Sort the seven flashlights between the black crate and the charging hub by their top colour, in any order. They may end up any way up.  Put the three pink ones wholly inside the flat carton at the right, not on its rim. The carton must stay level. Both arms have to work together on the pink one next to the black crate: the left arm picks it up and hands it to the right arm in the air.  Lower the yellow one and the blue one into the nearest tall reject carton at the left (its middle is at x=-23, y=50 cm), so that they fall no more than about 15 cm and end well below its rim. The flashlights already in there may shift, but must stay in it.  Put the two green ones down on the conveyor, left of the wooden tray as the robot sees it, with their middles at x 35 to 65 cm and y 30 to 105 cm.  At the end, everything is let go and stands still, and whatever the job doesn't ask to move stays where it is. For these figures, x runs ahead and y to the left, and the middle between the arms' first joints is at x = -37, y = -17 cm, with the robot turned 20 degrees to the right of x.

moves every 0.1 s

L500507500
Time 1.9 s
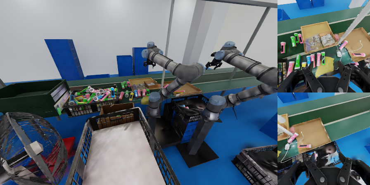C530 R717580520507589545599499487088 L534581541506590544600498491088

L500515500499500500500
L500535501497499501467
L500553501496499501467
L500575502494499501467
L500592502493499501490
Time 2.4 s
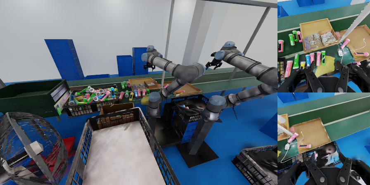C530 R717580520507589545599499487088 L534590542505591542600498491081

L501604502492499501474
L501611502491498501491
L501615502491498502500
L502616501491498502500
L502615502491498502500
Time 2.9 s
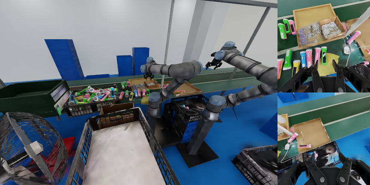C530 R717580520507589545599499487088 L534626543503594533600499493055

L502613504491498502500
L503603508493499501500
L503594511494499501500
L504575513496500501500
L504558514
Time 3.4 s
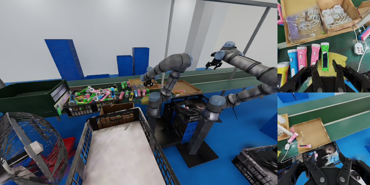C530 R717580520507589545599499487088 L534655546502596526600500495055

L503538511
L502523507
L501512504
L501506502
L500503501
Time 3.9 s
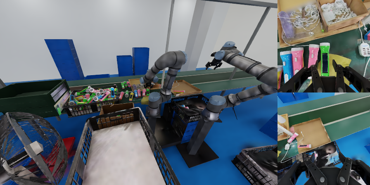C530 R717580520507589545599499487088 L535663548501597526600500494055

hold
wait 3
L501504500
L501507500
L501516500
L501523500
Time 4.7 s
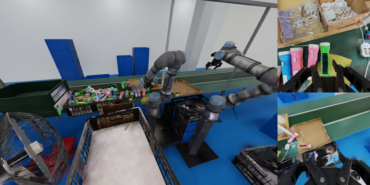C530 R717580520507589545599499487088 L535665548501597525600500494055

L501530500
L501536500
L501535500
L501534500
L501527500
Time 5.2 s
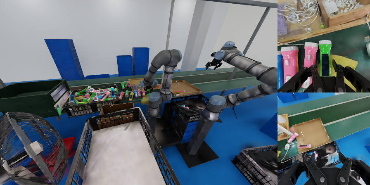C530 R717580520507589545599499487088 L535675548501597525600500494055

L501521500
L501513500
L500508500
L500504500500500500460
L500502500500500500460
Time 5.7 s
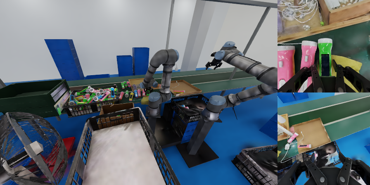C530 R717580520507589545599499487088 L535679548501597525600500494055

L500501500500500500460
hold
L500500500500500500460
L500500499500500499460
L500500499500500499460
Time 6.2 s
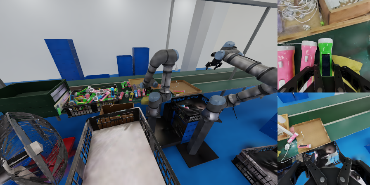C530 R717580520507589545599499487088 L535679548501597526600500494042

L500500499500500499460
hold
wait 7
L500494500
L500488500
L500473500
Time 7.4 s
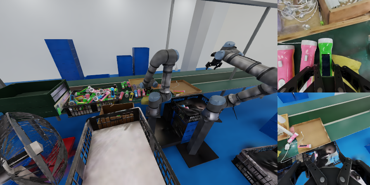C530 R717580520507589545599499487088 L536678548502597525600499494042

L499459502
L491447504500496501490
L483440507500493501490
L462445514500485501490
L443451520501479500490
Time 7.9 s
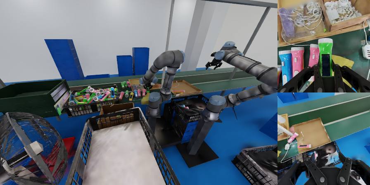C530 R717580520507589545599499487088 L533666549501597525600500498042

L422462527501471500490
L407471532501465500490
L396478535500461500490
L390483536500459500490
L387487537500458500490
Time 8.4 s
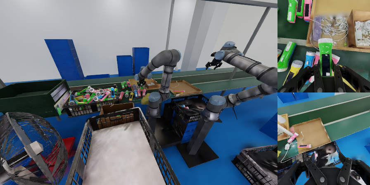C530 R717580520507589545599499487088 L505656559491597524594500535042

L386491537500458500490
L386496538500458500490
L386500538500458500490
L385503538500458500490
L385506538500457500490
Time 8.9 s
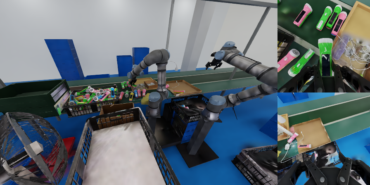C530 R717580520507589545599499487088 L471655571482597518570500571042

L389509536500459500490
L393512535500460501490
L409522530500466501490
L424530525501472501490
L447542517501480500490
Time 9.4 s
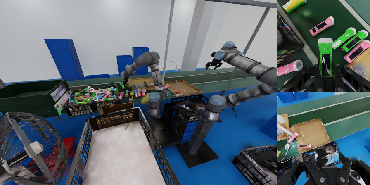C530 R717580520507589545599499487088 L442660582477597510538500592042

L465551511501487500490
L480553506500493500490
L489553503500496500490
L494545501
L497538500
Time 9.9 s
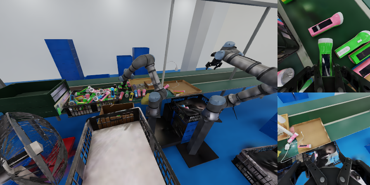C530 R717580520507589545599499487088 L436675584476597508531500595042

L499526499
L499516500
L499509500500500500515
L499504500500500500515
L499502500500500500515
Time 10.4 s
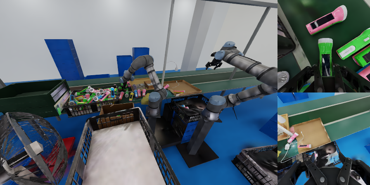C530 R717580520507589545599499487088 L435680584476597508530500595042

L499501500500500500515
L499500499500500500515
hold
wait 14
L500494500
L500488500
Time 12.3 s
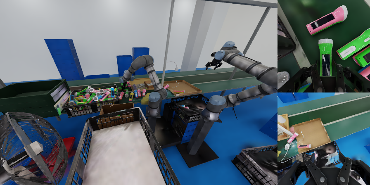C530 R717580520507589545599499487088 L435680584476597508530500595056

L501473499500501500500
L501460498500503500500
L505452491500511500500
L509448483500519500500
L516455471500532500500
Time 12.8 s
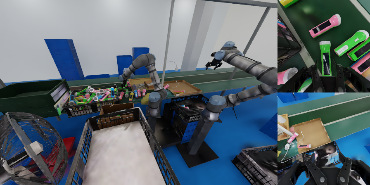C530 R717580520507589545599499487088 L436670583476597509535500594056

L522464460500542500500
L526472452500551500500
L529478447500556501500
L531481445501559501500
L532483443501561501500
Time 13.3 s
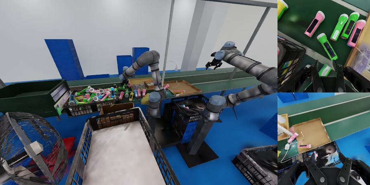C530 R717580520507589545599499487088 L444660568485597520579500562056

L531489444501557501500
L531495445500554500500
L528506451500543500500
L525515456500534500500
L519520466500522500500
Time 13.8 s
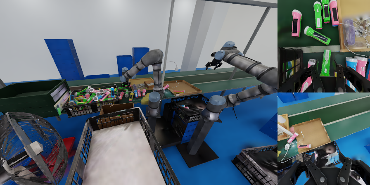C530 R717580520507589545599499487088 L452659552496597525599500515056

L514522475500513500500
L509517484500507500500
L505512491500503500500
L502507495
L501504498
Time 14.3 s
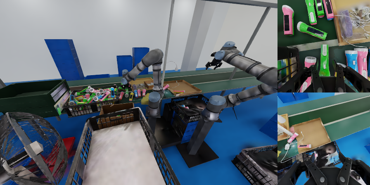C530 R717580520507589545599499487088 L455663547498597525600500507056

L500502499
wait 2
L500505500
L500508500
L500516500
L500524500
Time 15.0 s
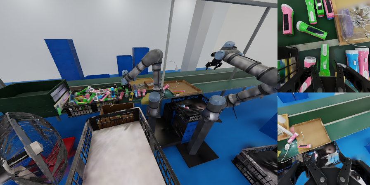C530 R717580520507589545599499487088 L455665547498597525600500507056

L500531500
L500536499
L500536499
L500534499
L500527500
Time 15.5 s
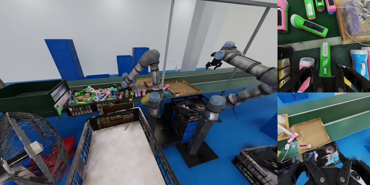C530 R717580520507589545599499487088 L455675547498597525600500507056

L500520500
L500513500
L500508500
L500505500500501500460
L500503500500501500460
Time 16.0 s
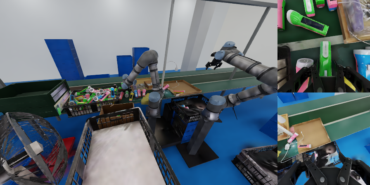C530 R717580520507589545599499487088 L455678547498597525600500507056

L500502500500501500460
hold
L500501500500500500460
L501501500500500500460
L501501499500500500460
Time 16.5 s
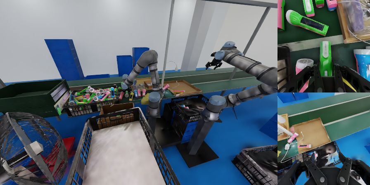C530 R717580520507589545599499487088 L455679547498597526600500506042

L501501499500500500460
hold
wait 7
L501495499
L501489499
L501474499
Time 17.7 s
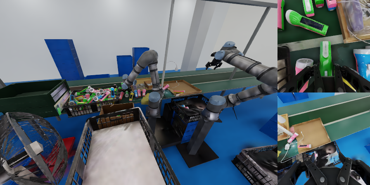C530 R717580520507589545599499487088 L455679547498597526600500506042

L500459500
L493447508
L489440515
L477444533500502500490
L468451549
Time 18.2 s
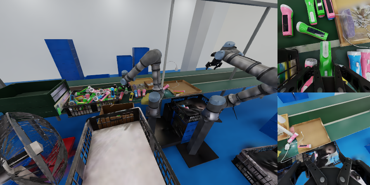C530 R717580520507589545599499487088 L452664550499597525600500505042

L456462567500504500490
L448472580500505500490
L442479589500505500490
L439483594500505500490
L433487590500505500490
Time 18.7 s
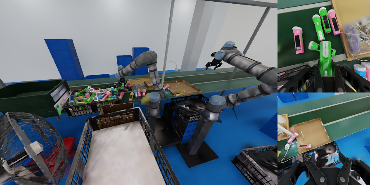C530 R717580520507589545599499487088 L439656571500597526600500501042

L428490586500506500490
L418495573500506500490
L410498561500506501490
L401502549500506501490
L394505540500506501490
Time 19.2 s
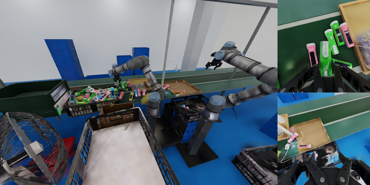C530 R717580520507589545599499487088 L412654595501597526600500494042

L390507533500505500490
L389509529500505500490
L400517524500505500490
L412524520500504500490
L436537514500503500490
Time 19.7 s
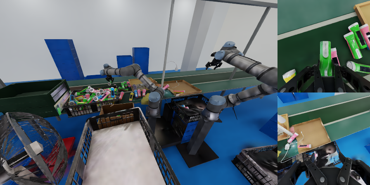C530 R717580520507589545599499487088 L381658605502597525599500489042

L456547510
L474553506
L486555503
L493549502
L497541501
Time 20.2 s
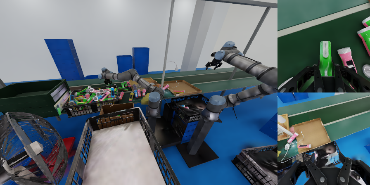C530 R717580520507589545599499487088 L372673607503597525599500488042

L499531500
L500522500
L500514500
L500508500
L500504500500500500514
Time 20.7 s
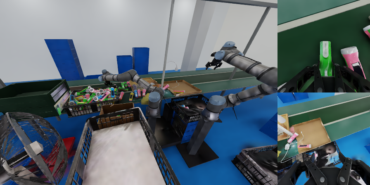C530 R717580520507589545599499487088 L372680607503597525599500488042

L500502500500500500514
L500501500500500500514
L500500500500500500514
L500500500500500500514
hold
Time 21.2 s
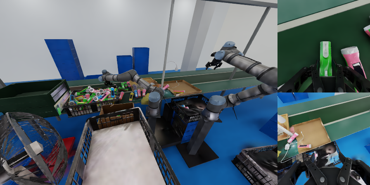C530 R717580520507589545599499487088 L372680607503597526599501487055

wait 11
L500493500
L500487500
L503472499
L505457498
L519448493501500503493
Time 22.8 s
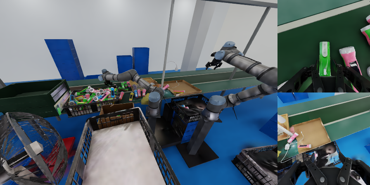C530 R717580520507589545599499487088 L373676606503597525599500488055

L532445488501500505493
L556455479501500507493
L576464473501500509490
L592474467501500511500
L603481462502499512500
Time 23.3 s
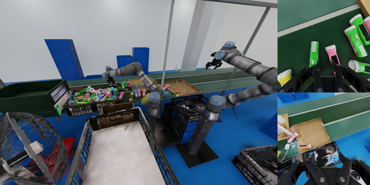C530 R717580520507589545599499487088 L389664600497597526599507488048

L609485459502499513500
L612487458502499513500
L607488452502499513500
L601489446501500513500
L586489433501500514500
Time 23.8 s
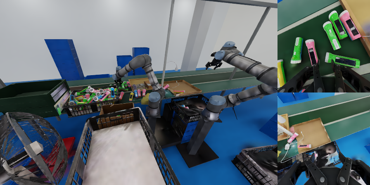C530 R717580520507589545599499487088 L421661586484595527597520489045

L572490421501500514500
L557490408502499514500
L546490397502499513500
L538490391502499513500
L534490387501499513500
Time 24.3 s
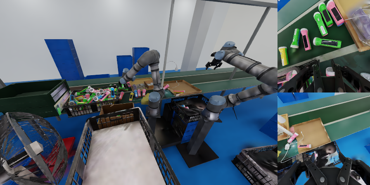C530 R717580520507589545599499487088 L437658558471591529594533490045

L530492389501500513500
L528494391501500513500
L520503406501500511500
L512511421501500510500
L503519445501500507500
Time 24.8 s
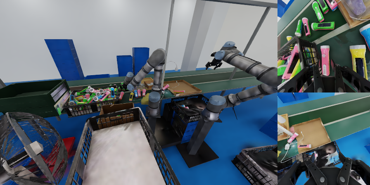C530 R717580520507589545599499487088 L444658527461587530589544491045

L495525465501500505500
L494520481500500503500
L495514490
L497508495
L498503498
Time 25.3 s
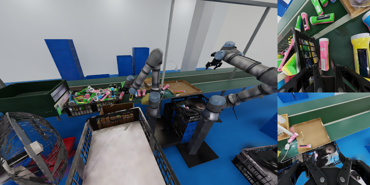C530 R717580520507589545599499487088 L442663520458586530588546491045

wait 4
L499500500
L498501500
L498502500
L498503500
L498503500
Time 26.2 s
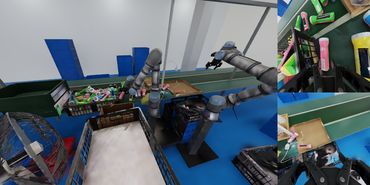C530 R717580520507589545599499487088 L442664520458586530588547491045

L497503500
L497503500
L497503500
L497503500
L497503500
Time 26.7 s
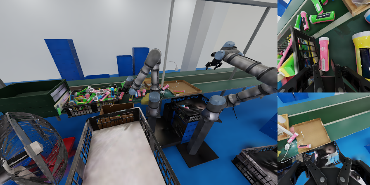C530 R717580520507589545599499487088 L441665520458586530588547491045

L497503500
L497503500
L497503501
L497503501
L497503501
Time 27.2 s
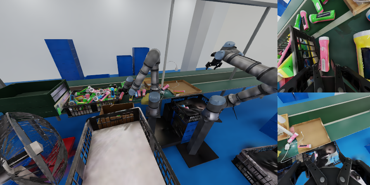C530 R717580520507589545599499487088 L441666520458586530588547491045

L497503500
L498503500
L497503500
L497502500
L498502500
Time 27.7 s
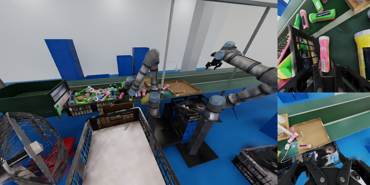C530 R717580520507589545599499487088 L440667520458586530588547491045

L498502501
L498502501
L497503501
L497503501
L497503500
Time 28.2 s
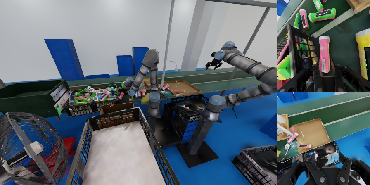C530 R717580520507589545599499487088 L440668520458586530588547491045

L497503500
L497503500
L497503500
L497503501
L498502501
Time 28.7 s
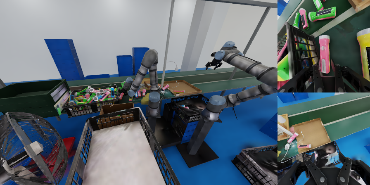C530 R717580520507589545599499487088 L439669520458586530588547491045

L498502501
L498502501
L498503500
L497503500
L497503500
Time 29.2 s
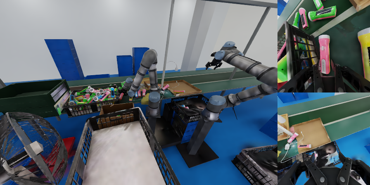C530 R717580520507589545599499487088 L438670520458586530588547491045

L497503501
L497503501
L497503501
L498503501
L498503501
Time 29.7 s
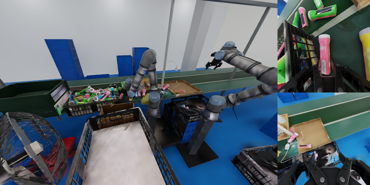C530 R717580520507589545599499487088 L438671520458586530588547491045

L498503501
L498503501
L497503500
L497503500
L497503500
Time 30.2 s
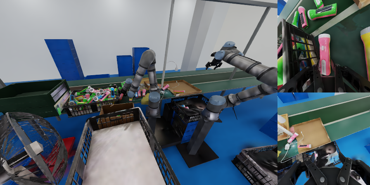C530 R717580520507589545599499487088 L437673520458586530588547491045

L497503500
L497503501
L498503501
L498503501
L498503501
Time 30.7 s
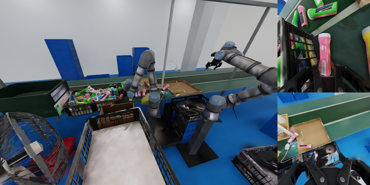C530 R717580520507589545599499487088 L437674520458586530588547491045

L498503501
L497503501
L497503501
L497503501
L497503500
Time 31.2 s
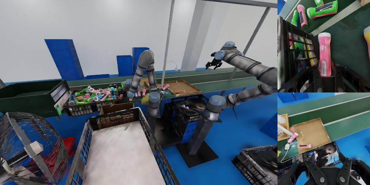C530 R717580520507589545599499487088 L436675520458586530588547491045

L498503500
L498503500
L498503501
L497503501
L498503501
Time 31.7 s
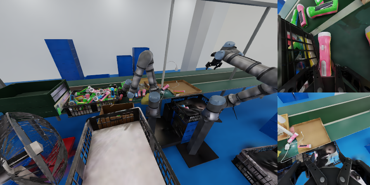C530 R717580520507589545599499487088 L435676520458586530588547491045

L498503501
L498503501
L498502500
L498501500
hold
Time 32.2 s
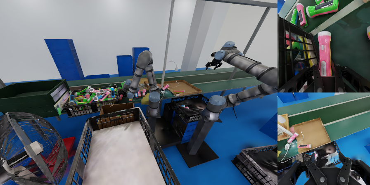C530 R717580520507589545599499487088 L435677520458586530588547491045

L499500500501500500460
L499500501501500500460
L499500501500500500460
hold
L500500500500500500460
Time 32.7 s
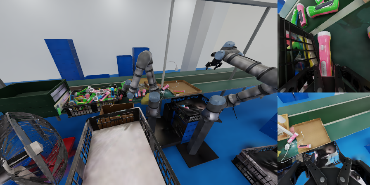C530 R717580520507589545599499487088 L435677521458585530588547491042

L500500500500500500460
L500500500500500500460
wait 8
L503500501
L506500502
L514500504
L522499507
L530499509
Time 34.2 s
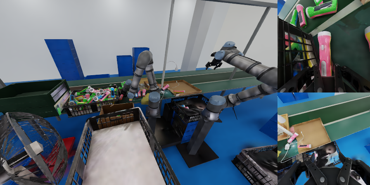C530 R717580520507589545599499487088 L437677521458585530588547491042

L534499510
L531499509
L527499508
L519499505
L512499503
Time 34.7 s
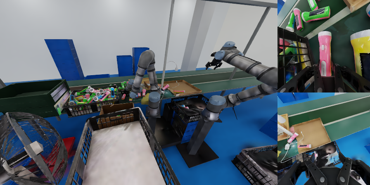C530 R717580520507589545599499487088 L445677524458585530588547491042

L507499502500500500515
L503499501500500500515
L502499501500500500515
L501499500500500500515
L501499500500500500515
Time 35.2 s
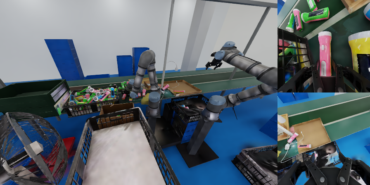C530 R717580520507589545599499487088 L446676524458585530588547491055

hold
hold
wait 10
L500501500500500498500
L499501500500500495500
L498502498499500489500
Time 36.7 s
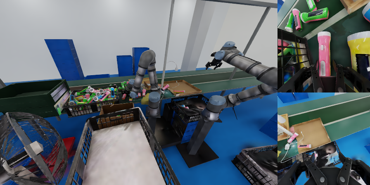C530 R717580520507589545599499487088 L447677524459586530589545491057

L497502497499501483500
L496503496498501480500
L496503496498501478500
L497502497498501481500
L498501497499501486500
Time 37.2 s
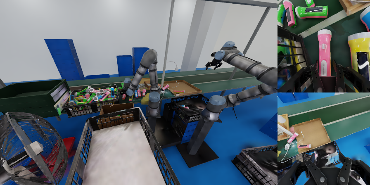C530 R717580520507589545599499487088 L446678523477593528596527489057

L498500498499501491500
L499500499500500495500
L498499499500500497460
L498499500500500499460
L498499500500500500460
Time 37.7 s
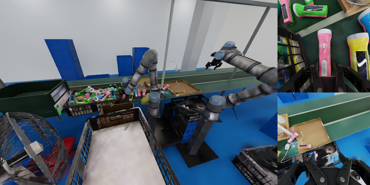C530 R717580520507589545599499487088 L446678523483595528597521489053

hold
L499499500500500500460
L499499500500500500460
L499499500500500500460
L499499500500500500460
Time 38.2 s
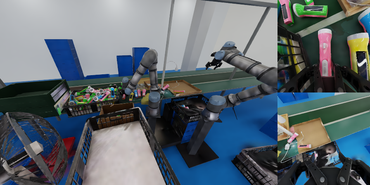C530 R717580520507589545599499487088 L446678523483595528597521489042

hold
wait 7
R493502501499501501500 L500495500
R485503503498503502500 L500489500
R465508507495507504480 L501474500
R448512510492511506480 L503460500
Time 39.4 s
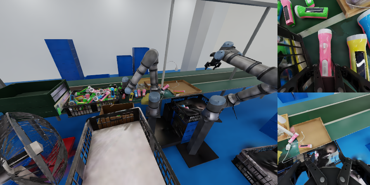C530 R713581520506590543599500485088 L446675523483595528597521489042

R426517514489515509480 L515450503500505500490
R409521517486519511490 L527443506500509500490
R397523519484521513493 L551447511500517500490
R390525520483522513500 L570452516500523500490
R386526520482523514500 L588460520500529500490
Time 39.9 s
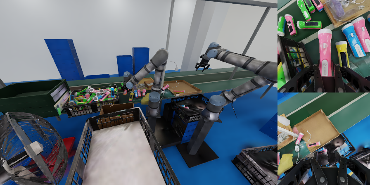C530 R687587526502596529594509466068 L456659525486595530595521477042

R384526520482523514500 L601466522500533500490
R383526520482524514500 L608470523500535499490
R383526520482524514500 L612472524500536499490
R383526520482524514500 L614473524500537499490
R383526521482524514500 L615474524500537500490
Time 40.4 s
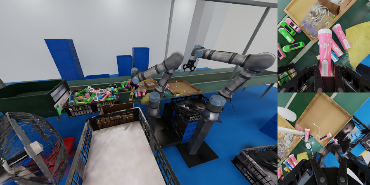C530 R656594532493599514582513445068 L484650531496595532583521449042

R382526521482524514500 L616474523500537500490
R382527521482523514500 L616474523500537500490
R382527521483523514500 L616474522500538500490
R382527521483523514500 L615473522500538500490
R383526522483524514500 L607474521500535500490
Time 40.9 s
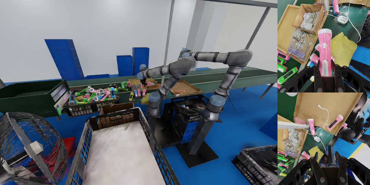C530 R617603540478598498562512422068 L521642539510595531554521419042

R383526522482524514500 L600476519500533500490
R384526522482523514500 L580480515500526500490
R384527521482523514500 L563485512499521500490
R393531517484520513500 L542491507499513499490
R402536514486518511500 L525495504499508499490
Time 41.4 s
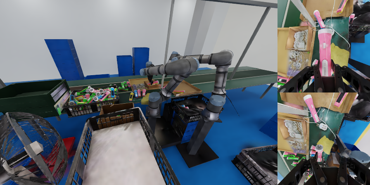C530 R583611547463592488540504408068 L544636543517595527531521407042

R422538508490513508500 L514498502499504500490
R440538504493509506500 L507499501
R460531501496505504500 L504500501
R475523499498503502500 L502500500
R486515499
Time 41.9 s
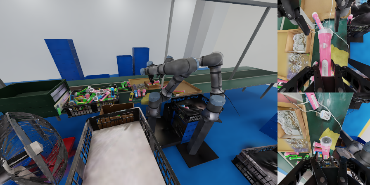C530 R566620549456588486531500405068 L547635543518595526529521407042

R493510499
R496506499
R498503499
R499502500
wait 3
R498505499
R497508499
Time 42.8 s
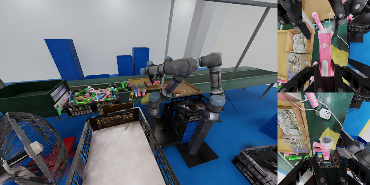C530 R565623549455588486531500405068 L547635543518595526529520406042

R493516497
R489524496499499500500
R486530495
R484534494
R485532494
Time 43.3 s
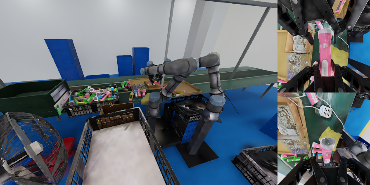C530 R561629548456588485531500405068 L547635543518595526529520406042

R486528494
R490521496
R493515497
R496509498
R498505499
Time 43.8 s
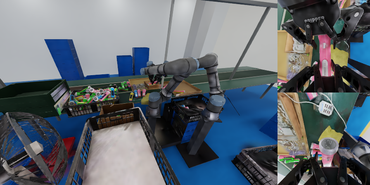C530 R558635547455588485531499405068 L547635543518595526529520406042

R499503499500500501460
R500502499500500501460
R500501499500500501460
hold
R500500500500500500460
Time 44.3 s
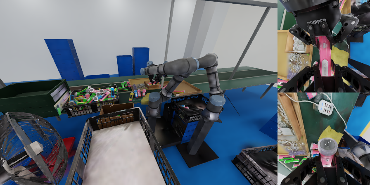C530 R558636546455588484532499405043 L547635543518595526529521407042

R500499501500500500460
R500499501500500500460
R500499501500500500460
hold
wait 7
L501501500500500499518
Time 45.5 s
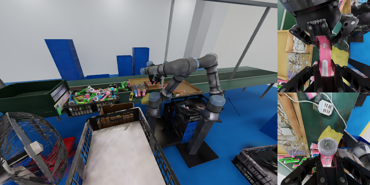C530 R558636546455588484532499405042 L547635543518595526529521407042

L501501500500500499518
L501501500500500499518
L501501500500500499518
L501501499500500500518
L500501499500500500507
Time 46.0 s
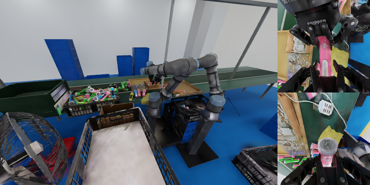C530 R558636546455588484532499405042 L547635543519595527529521407060

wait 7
R502500500 L499494499
R504501501 L498489497
R517502504 L490480492499497500500
R530503507 L482473489499495500500
R554503510500503500490 L465478483496486500500
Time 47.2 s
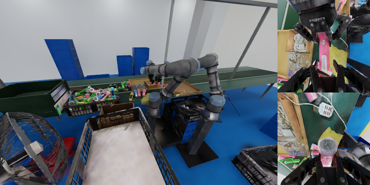C530 R562636548455588484531499405042 L545632541518595526531520407060

R574504513500505500490 L449486479493478500500
R592503511500508500490 L430504475490466500500
R604503509500510500490 L416520473488458500500
R612502505500512500490 L406533471486452500500
R616502503500513500490 L400543469485448500500
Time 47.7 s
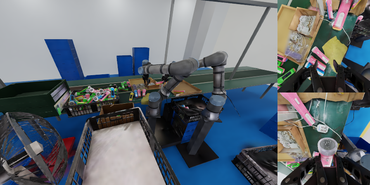C530 R585637551454588488525499403042 L527632536511597522557513419060

R618502501500514500490 L397547469484446500500
R619502501500515500490 L396549468484445500500
R619502500500515500490 L397551469484447500500
R619502500500515500490 L400552470485448499500
R619502500500515500490 L410552473487456500500
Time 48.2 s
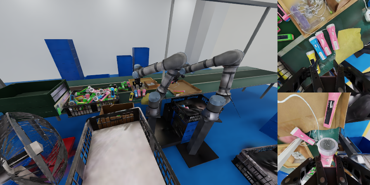C530 R624638551453588496508499400042 L493649526501600508594502465060

R619502500500515500490 L419552476490463500500
R619503500500515500490 L437547482493475500500
R619503500500515500490 L453543486496484500500
R616503503500515500490 L470531491497491500500
R613504507500514500490 L482520495499495500500
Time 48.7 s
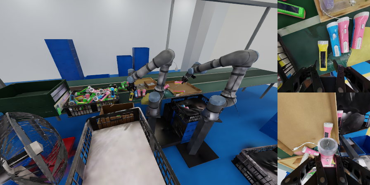C530 R660638552453588503493500400042 L475662522500600500599500490060

R601506522500514500490 L491512497
R589509537500513500490 L496506499
R570512561499513500490 L498503499
R556516580499512500490
R544518595499511500490
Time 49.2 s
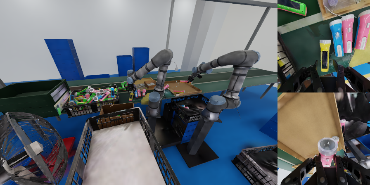C530 R685641565454588510479500402042 L473664521500600500600500491060

R537520604500511500490
R533521609500511500490
R531522611500511500490
R529526605500510500490
R526530598499510500490
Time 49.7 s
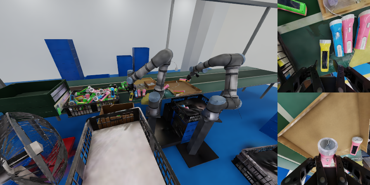C530 R695647597455588515468500405042 L473664521500600500600500492060

R521536579499508500490
R516540562499506500490
R511538540500504500490
R507535524
R504525512
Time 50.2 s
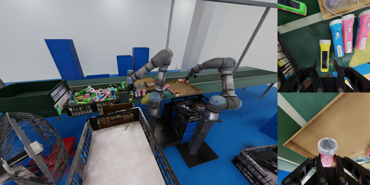C530 R700657614456588517463499407042 L473664521500600500600500492060

R502516506
R501509502
R500505501
R500503500
R500502500
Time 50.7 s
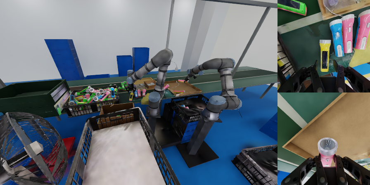C530 R701660615456588518462500407042 L473664521500600500600500492060

R500502500
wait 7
R500504500 L500503501
R500507500 L500506501
R500517500 L500515501
R500526499 L500523501
R500534499 L501532500
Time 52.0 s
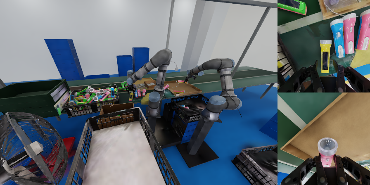C530 R701664615456588518462500407042 L473666521500600500600500492060

R500539499 L501537500499501500500
R500536499 L501537500
R500532499 L501535500
R500523499 L501529500
R500516499 L502523499
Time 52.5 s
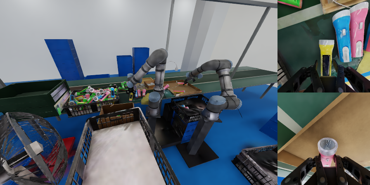C530 R701674615456588518462500407042 L472676521499600500600501491060

R500510499 L502515499
R500506499 L502510499
R500503500499500500514 L502506499500500499460
R500502500499500500514 L501503500500500499460
R500501500499500500514 L501502500500500499460
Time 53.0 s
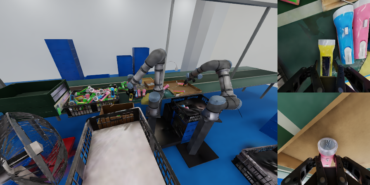C530 R701676615456588517462499407044 L473679521500600500600500491057

R500500500500500500514 L501502500
R500499500500500500511 L501501499500500500460
L501501499500500500460
L501501499500500500460
L501501499500500500460
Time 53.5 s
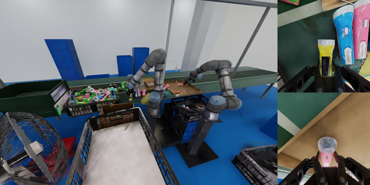C530 R701676615456588517462499407056 L473679521500600500600500491042

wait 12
R500495500 L501496499
R500488500 L501490499
R500472498 L501475499
R501457497500499499500 L500460500
R507443486501494498500 L500445494500496499490
R512434475501490496500 L502435488499492499490
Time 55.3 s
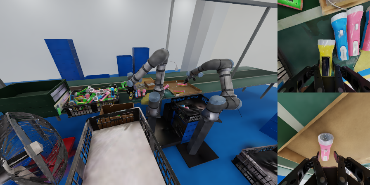C530 R701667614456588516464499407056 L473671521500600500600500492042

R522433455502483493500 L505433471499482498490
R531434438503478491500 L508435456498472497490
R538438423503473489500 L511440437497461496490
R542441413504469488500 L514445423496452495490
R545443407504467487500 L516449413495446495490
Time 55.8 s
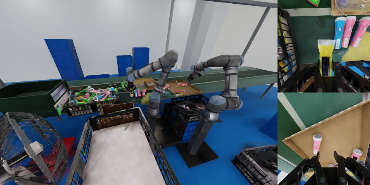C530 R710647596462592510486505401056 L475652507504600498597497522042

R546444404504466487500 L518452408494442494490
R546445403504466487500 L519454406494440494490
R547445403504465487500 L519454405494439494490
R547445403504465486500 L511460407495440494490
R547445403503465486500 L504466409495440494490
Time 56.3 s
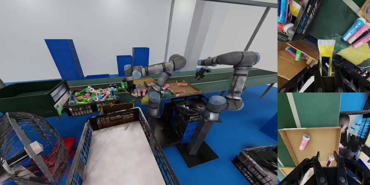C530 R723630567473596502523509403056 L479638478512599496566495575042

R547445402503465486500 L485481414495441494490
R547445402503465486500 L469494418495441494490
R547446402503465486500 L453507425495445495490
R547446403504465487500 L442517431495448495490
R546447406504467487500 L445519443496457496490
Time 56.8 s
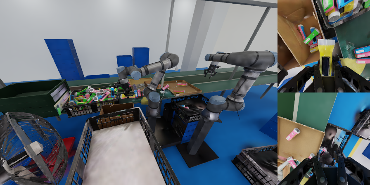C530 R737613538488599499557506418056 L468637455518598500513497599042

R544449409504468488500 L451519453497464496490
R537456422503472489500 L465514468498476497490
R531463434502477491500 L478509480499485498490
R521475455501484493500 L487505489499492499490
R514485472500490496500 L494503495500496500490
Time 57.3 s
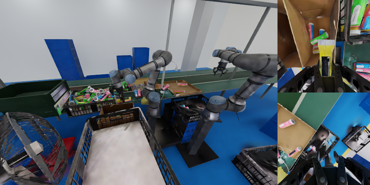C530 R747600516499600500577501437056 L458641446521598503488500599042

R508492485500494498500 L497501498
R504497492 L498501499
R502499496
R501500498
hold
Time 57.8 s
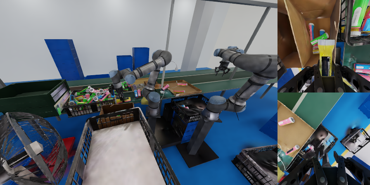C530 R749599513500600500580500440056 L458641445520598503487499599042

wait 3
L494502495498500501490
L488504491497499502490
L472509480493499504490
L458514470490499507490
L440520458487498510490
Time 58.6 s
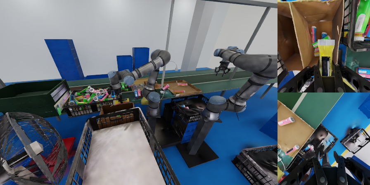C530 R749599513500600500580500440056 L452643441517598499486504599042

L428526449484498512490
L429536448484498512490
L434544449485498511490
L451558458489499509490
L466569466492499506490
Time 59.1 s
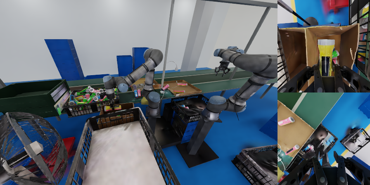C530 R749599513500600500580500440056 L432655427506599485482516597042

L482576476495499504490
L492579482497500502490
L497572488
L500565492
L501552496
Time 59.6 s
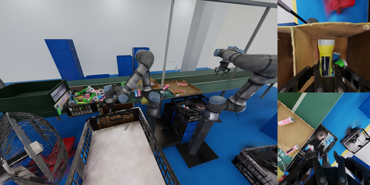C530 R749599513500600500580500440056 L428676421503598481482519596042

L502540498
L502527499
L501516499
L501509500500500500515
L501504500500500500515
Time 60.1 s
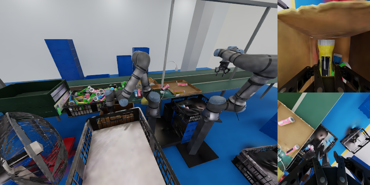C530 R749599513500600500580500440056 L428684421503598481482519596042

L501502500500500500515
L501501500500500499515
L501501500500500499515
hold
hold
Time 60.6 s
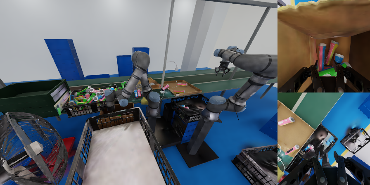C530 R749599513500600500580500440056 L429685421504598481482519596057

hold
hold
hold
hold
hold
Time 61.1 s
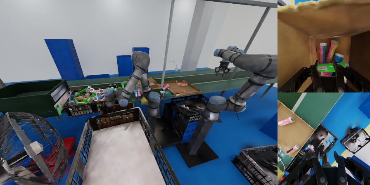C530 R749599513500600500580500440056 L429685421504598481482519596057

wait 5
L499493501
L499486502
L499468504
L498451506
L500433509
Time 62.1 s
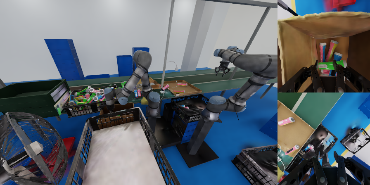C530 R749599513500600500580500440056 L429679422504598481482519596057

L501419512500499501500
L513418520500494501495
L525422527501490502495
L545436539502483502495
L562450548502477503490
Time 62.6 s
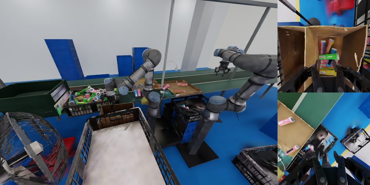C530 R749599513500600500580500440056 L434656428504598482474518595053

L576463557502472504500
L585473563503468504500
L583482572503466504500
L578489579503464504504
L565497590503463504505
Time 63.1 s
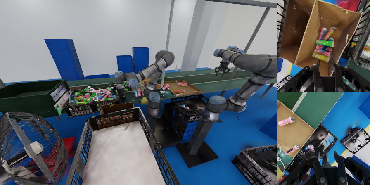C530 R749599513500600500580500440056 L457648448505599487444514582047

L555502598503462504505
L545507605503461504505
L539509610504460504500
L536511613504460504500
L534512614504460504500
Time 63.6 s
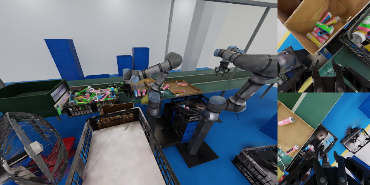C530 R749599513500600500580500440056 L471649479505600492416508553052

L533512615504460504500
L532511616503460504500
L531512616503460505500
L531512616503460505500
L530518608503464504500
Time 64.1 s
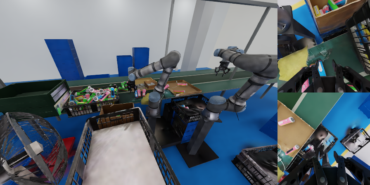C530 R749599513500600500580500440056 L480653513502600497401503515052

L529523600503468504500
L525528581503476503500
L521531564502483502500
L516528544501489501500
L511523528501494500500
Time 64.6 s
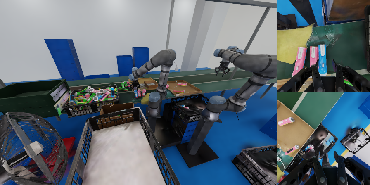C530 R749599513500600500580500440056 L487661536500600500400500491052

L507515516500497500500
L504509509
L502505505
L500502502
hold
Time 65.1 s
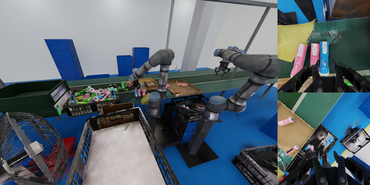C530 R749599513500600500580500440056 L489664539500600500401500489052

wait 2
L500503501
L500507501
L500515501
L501522501
L501528500
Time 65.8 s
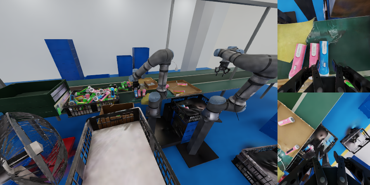C530 R749599513500600500580500440056 L488666539500600500401500489052

L501531500500501500500
L501530500
L501529499
L502526499
L502524499
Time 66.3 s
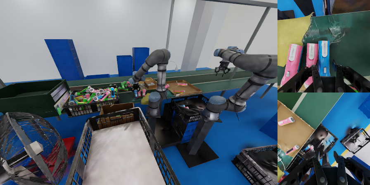C530 R749599513500600500580500440056 L488675540500600500401500489052

L502519499
L501515499
L501510499
L501506499
L501503499500500500460
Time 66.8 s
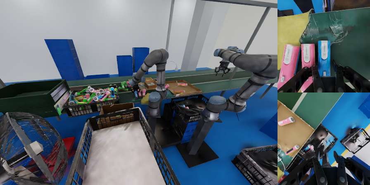C530 R749599513500600500580500440056 L488679540500600500401500490052

L501502499500500500460
L501501499500500500460
hold
L501500500500500500460
L501500500500500500460
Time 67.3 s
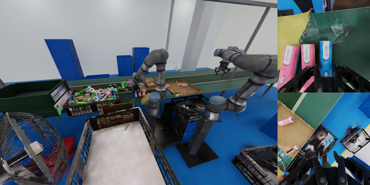C530 R749599513500600500580500440056 L489679539500600500401500490042

L501500500500500500460
L501500500500500500460
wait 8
L500495499
L501489498
L501474496
L500459495
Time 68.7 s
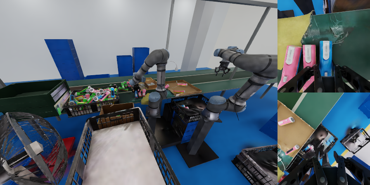C530 R749599513500600500580500440056 L489677539500600500401500490042

L498445487500503500490
L497436479500505500490
L493438460500513500490
L489443443500519500490
L484452423500527500490
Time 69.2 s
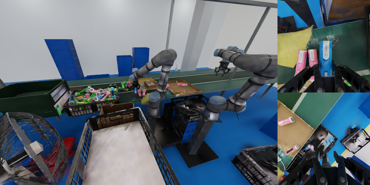C530 R749599513500600500580500440056 L488660530500600500400500499042

L482461407500533500490
L480468396500538500490
L479471390500541500490
L478474388500542500490
L478475387500542500490
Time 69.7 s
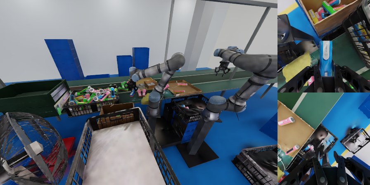C530 R749599513500600500580500440056 L481650500500600500407500537042

L471478389500542500490
L464481391500541500490
L450485396500540500490
L438490400500540500490
L426492404500539500490
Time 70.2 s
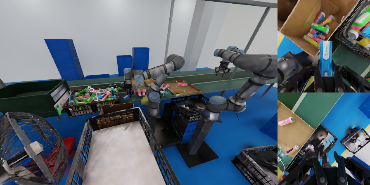C530 R749599513500600500580500440056 L468645470500600500430500571042

L419496408500537500490
L415498411500536500490
L413500413500535500490
L417505419500533500490
L421511424500531501490
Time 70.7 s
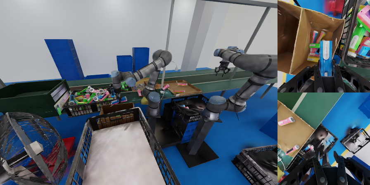C530 R749599513500600500580500440056 L443645445501600500461500592042

L435527437500526501490
L447541450500521501490
L464559467500514500490
L477574480500508500490
L487581490500504500490
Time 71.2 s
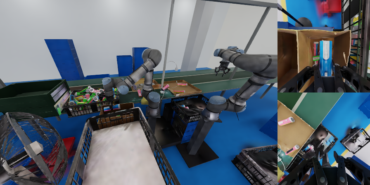C530 R749599513500600500580500440056 L428658432500600500480500598042

L495585496
L498579499
L499572500
L500558500
L500547500
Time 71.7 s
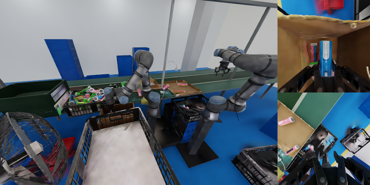C530 R749599513500600500580500440056 L427681431500600500481500598042

L500531500
L500519499
L500510499500500500515
L500505499500500500515
L500503499500500500515
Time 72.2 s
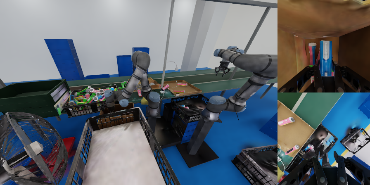C530 R749599513500600500580500440056 L427687431500600500481500598042

L500501499500500500515
L500501499500500500515
hold
hold
hold
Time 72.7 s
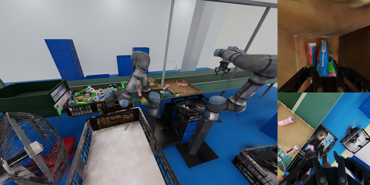C530 R749599513500600500580500440056 L427687431500600500481500598056

hold
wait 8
L499493500
L500486500
L500467499
L500449499
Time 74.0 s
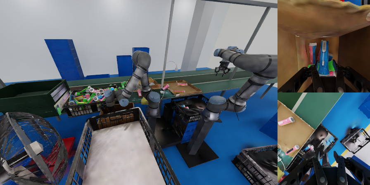C530 R749599513500600500580500440056 L427684431501600500481500598056

L501430499
L502415499500501501500
L511414508500506502500
L520417517501510502500
L538432534502519504500
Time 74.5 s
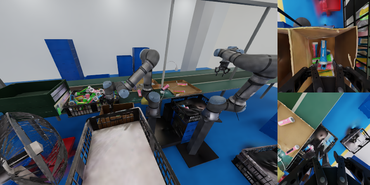C530 R749599513500600500580500440056 L428664432500600501483499599056

L552446548504526505500
L565460562505532506500
L574471571505537507500
L575480580505540507500
L574487586506542508500
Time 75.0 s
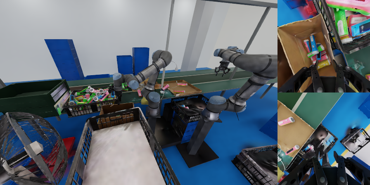C530 R749599513500600500580500440056 L448648450495600507518495598056

L569496593506543508500
L565502598506543508500
L561507602506544508500
L558509605506544508500
L557511606506544508500
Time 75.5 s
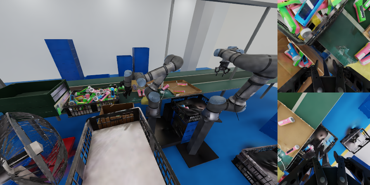C530 R749599513500600500580500440056 L467649479491598516560492580056

L556511607506545508500
L556511607506545508500
L556511607507545508500
L557512607507545508500
L557512607507544508500
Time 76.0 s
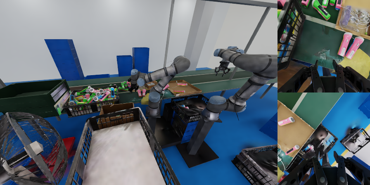C530 R749599513500600500580500440056 L483652511493596526590494544056

L555517602506541507500
L553521596505538507500
L545526580504530505500
L537530567503523504500
L527529547502514503500
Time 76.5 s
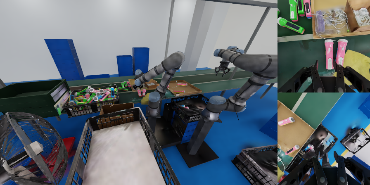C530 R749599513500600500580500440056 L498658538498594533600499509056

L519526532502508502500
L512518519501504501500
L508512510
L505507505
L503504502
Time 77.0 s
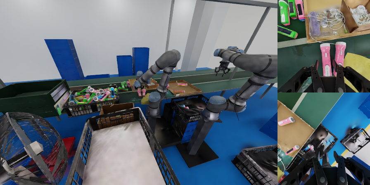C530 R749599513500600500580500440056 L501663544499594534600500504056

L502502501
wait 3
L501504500500499500500
L502507500500498500500
L503515500500495500500
L503522500500494500500
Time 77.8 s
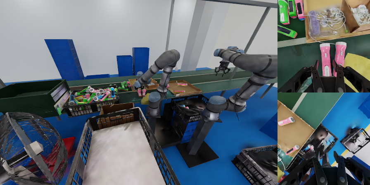C530 R749599513500600500580500440056 L502665544498594534600500505056

L503529500500493500500
L503534500500493500500
L502534499500495500500
L502532499500497500500
L501526499
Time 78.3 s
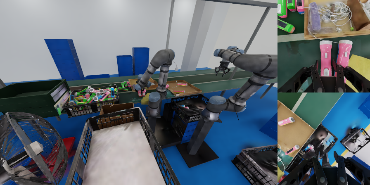C530 R749599513500600500580500440056 L502674544496594534599500511056

L501519499
L501512500
L501507500
L501504500500500500460
L500502500500500500460
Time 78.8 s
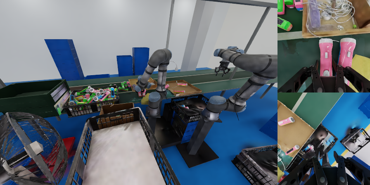C530 R749599513500600500580500440056 L503678544496594534599500512056

L500501500500500500460
hold
L500501500500500500460
L500500500500500500460
L500500500500500500460
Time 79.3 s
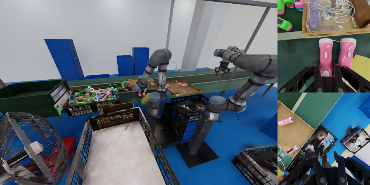C530 R749599513500600500580500440056 L503678544496594534599500512041

L500500499500500500460
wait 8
L501495499
L501489498
L501474496
L501460494
L510447494
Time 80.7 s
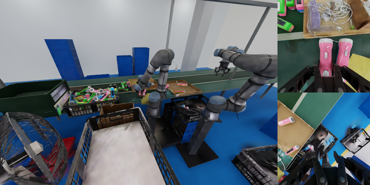C530 R749599513500600500580500440056 L503675543496594534599500512041

L519438493
L540440496
L559444499
L580452503
L595459505
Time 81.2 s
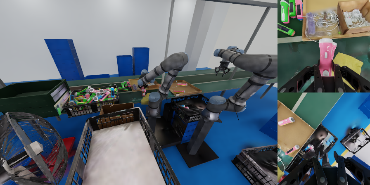C530 R749599513500600500580500440056 L516657542496594534599500512041

L605464507
L610466508
L613468508500499500490
L615468508
L616468508
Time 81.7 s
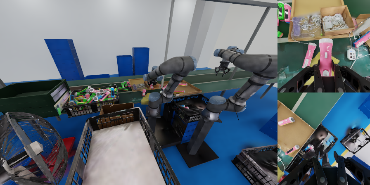C530 R749599513500600500580500440056 L545648544496594533599500512041

L616469508
L617469509
L617469509
L617469509501499500490
L618469508
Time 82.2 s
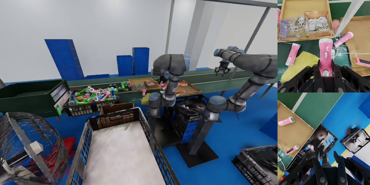C530 R749599513500600500580500440056 L583638547496594533599500513041

L618469508
L618470508
L618472509
L617474509
L615485513
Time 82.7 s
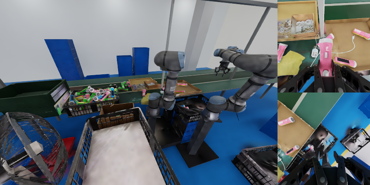C530 R749599513500600500580500440056 L618630549496594534599500513041

L613495516500499500490
L610512521
L607526525
L605537529
L604545531
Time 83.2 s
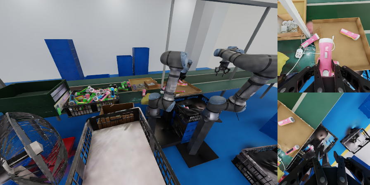C530 R749599513500600500580500440056 L651633555495594533599500514041

L603549532
L603551533
L595554531
L587556528500499500490
L568560522
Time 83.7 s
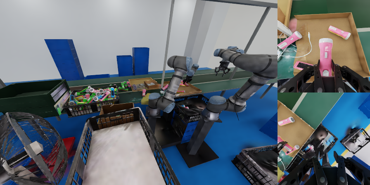C530 R749599513500600500580500440056 L680648565495594533599500514041

L551563516
L533565510
L520565506
L511559503
L506552502
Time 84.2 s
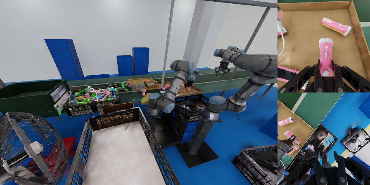C530 R749599513500600500580500440056 L690667568495594533599500515041

L502542500
L501532500
L500521499
L500513499
L500507499500500500514
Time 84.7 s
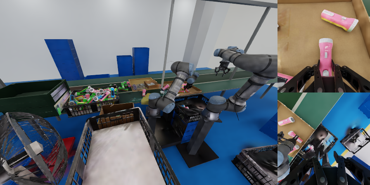C530 R749599513500600500580500440056 L690676568495594533599500515041

L500504500500500500514
L501503500500500500514
L501502500500500500514
L501501500500500500514
hold
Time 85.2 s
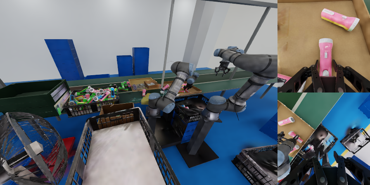C530 R749599513500600500580500440056 L690677568495594533599500515055

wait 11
L499494500
L499488500
L497473499
L495457498
L481447494501501500500
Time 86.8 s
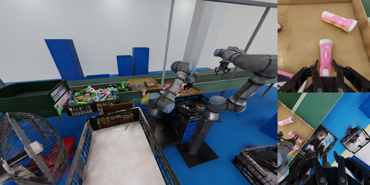C530 R749599513500600500580500440056 L690674567494594533599501515055

L467443489
L443449481501503500500
L423457474500504500500
L408465469500505500500
L398471465500505500500
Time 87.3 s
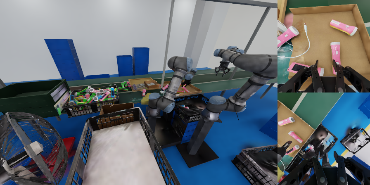C530 R749599513500600500580500440056 L676659563495594534599501512055

L392476465500505500500
L389480465500505500500
L387485470500505499500
L385489475500505499500
L384494481501506499500
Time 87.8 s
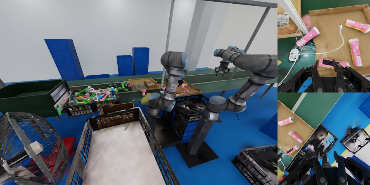C530 R749599513500600500580500440056 L639653553497594533600501507055

L383498486501506499500
L382501489501506500500
L382502490501506500500
L382503491500505500500
L382503491500505500500
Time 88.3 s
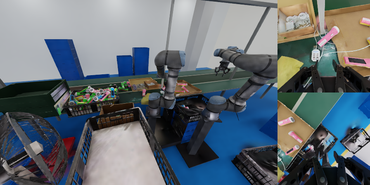C530 R749599513500600500580500440056 L603653551499594534600500501055

L382503492500505500500
L382504492500506500500
L382504492501506500500
L383504492501506500500
L383504491501506500500
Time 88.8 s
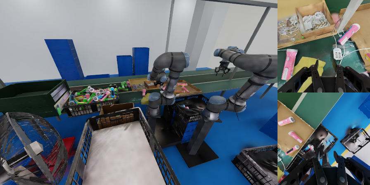C530 R749599513500600500580500440056 L568654550501594533600500495055

L383504491501505500500
L386506491500505500500
L389508491500505500500
L402516492500504500500
L414522492500503499500
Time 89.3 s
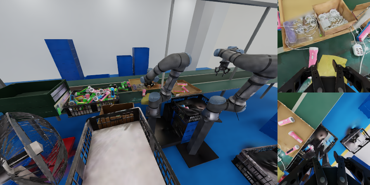C530 R749599513500600500580500440056 L534656548503594533599500489055

L435526493
L453528495
L471522496
L483515498
L491509499
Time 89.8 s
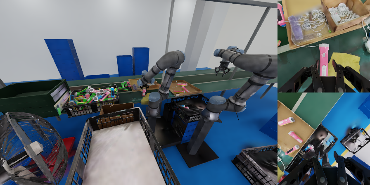C530 R749599513500600500580500440056 L521663547504594533599499488055

L496504499
L498502500
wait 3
L500504500
L500507500
L500516500
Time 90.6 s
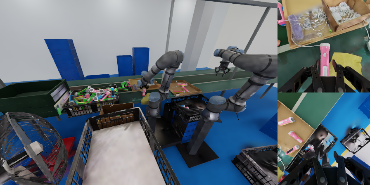C530 R749599513500600500580500440056 L520665547504594533599499488055

L500523500
L500530500
L500535499
L500534499
L500531499
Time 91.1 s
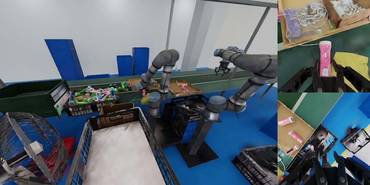C530 R749599513500600500580500440056 L520673547504594533599499488055

L500524499
L500517500
L500511500
L500506500
L500503500500501500460
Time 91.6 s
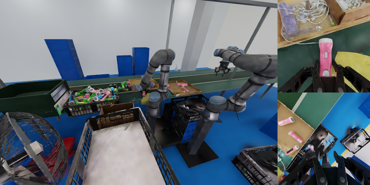C530 R749599513500600500580500440056 L520678547504594533599499488055

L500502500500501500460
L500501500501501500460
hold
L500500500500500500460
L500500500500500500460
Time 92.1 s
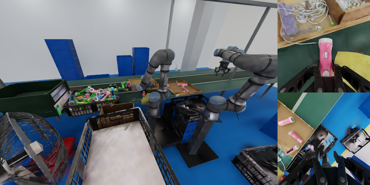C530 R749599513500600500580500440056 L520679547505594534599500487042

L500500500500500500460
L500500500500500500460
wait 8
L500494499
L501489499
L501473498
L501459498
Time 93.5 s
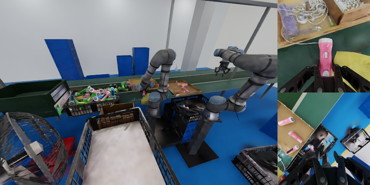C530 R749599513500600500580500440056 L520676546505594533599499487042

L509447498
L518440498
L540443500500498501490
L559449502
L580458505500497501490
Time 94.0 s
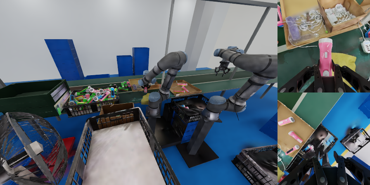C530 R749599513500600500580500440056 L526662546504594533599500488042

L596466506500496500490
L606472508500496500490
L612475508501495500490
L615476508501495500490
L617477508501495500490
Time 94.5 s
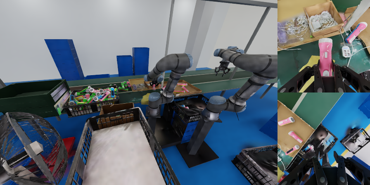C530 R749599513500600500580500440056 L556653548503594533600500492042

L618477509501495500490
L619478509501496500490
L619478508500496500490
L619479508500496500490
L619479508500496500490
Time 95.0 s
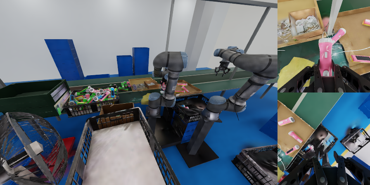C530 R749599513500600500580500440056 L594646551501594534600500497042

L619479508500495500490
L619479508500495500490
L620479508500495500490
L619480508500496500490
L619481508501496500490
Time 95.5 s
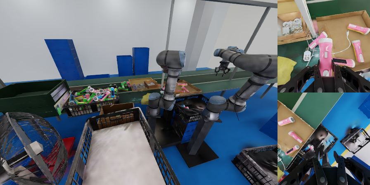C530 R749599513500600500580500440056 L629639553499594533600500502042

L617489512501496500490
L616496515501496500490
L614508521500495500490
L612518525500495500490
L610526529500495500490
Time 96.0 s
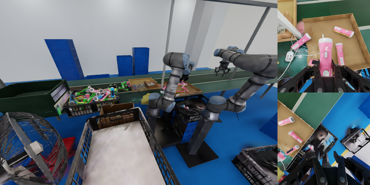C530 R749599513500600500580500440056 L664639558498594534600500507042

L609531532500496500490
L607534533500496500490
L606536533500496500490
L596540530500496500490
L585544527500497500490
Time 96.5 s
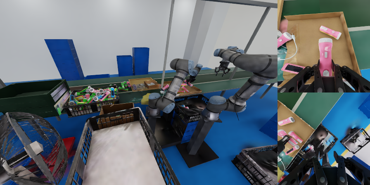C530 R749599513500600500580500440056 L695649568496594534599500511042

L564552519
L546558514
L528561508
L516561504
L509554502
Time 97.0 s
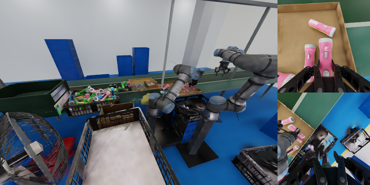C530 R749599513500600500580500440056 L709666572496594533599500513042

L505548500
L502537499
L501528499
L500518499
L500511499
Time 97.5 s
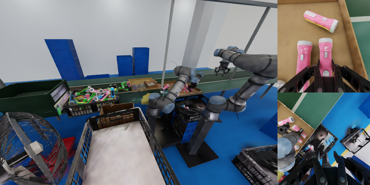C530 R749599513500600500580500440056 L710676572496594534599500513042

L500506499500499500514
L500504499500499500514
L500502499500500500514
L500502499500500500514
L500501499500500500514
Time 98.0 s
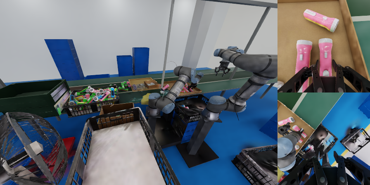C530 R749599513500600500580500440056 L709677572496594534599499513054

hold
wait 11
L500494501
L500488501
L499471499
L498454498
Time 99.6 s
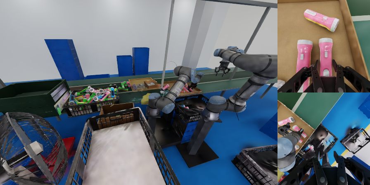C530 R749599513500600500580500440056 L709675572496594533599500513055

L490436491500500500533
L482424484500500500533
L471420473500500500533
L461420464500500500533
L460430462500500500526
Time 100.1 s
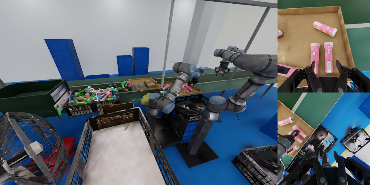C530 R749599513500600500580500440056 L703654566496594533599500513083

L461439463500500500510
L472457473
L481472482
L489484490
L495492495
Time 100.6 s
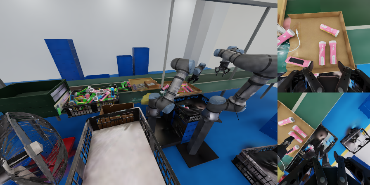C530 R749599513500600500580500440056 L695642559495594533599500513088

L497495497
L499497499
L499498499
L500498500
L500498500
L500498500
L500498500
L500498500
L500498500
L500498500
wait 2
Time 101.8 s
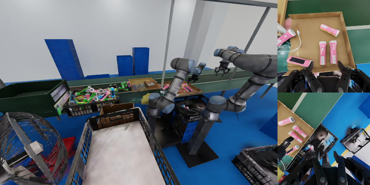C530 R749599513500600500580500440056 L695641558495594533599500513088

hold
hold
hold
hold
hold
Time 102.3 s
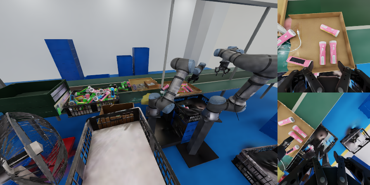C530 R749599513500600500580500440056 L695641558496594533599500513088

hold
hold
hold
hold
hold
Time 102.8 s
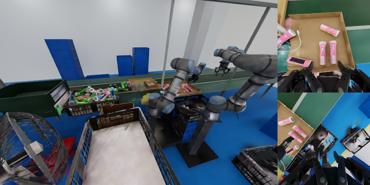C530 R749599513500600500580500440056 L695641559496594533599500513088

hold
hold
hold
hold
hold
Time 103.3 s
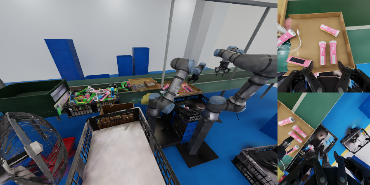C530 R749599513500600500580500440056 L695641559496594533599500513088

done
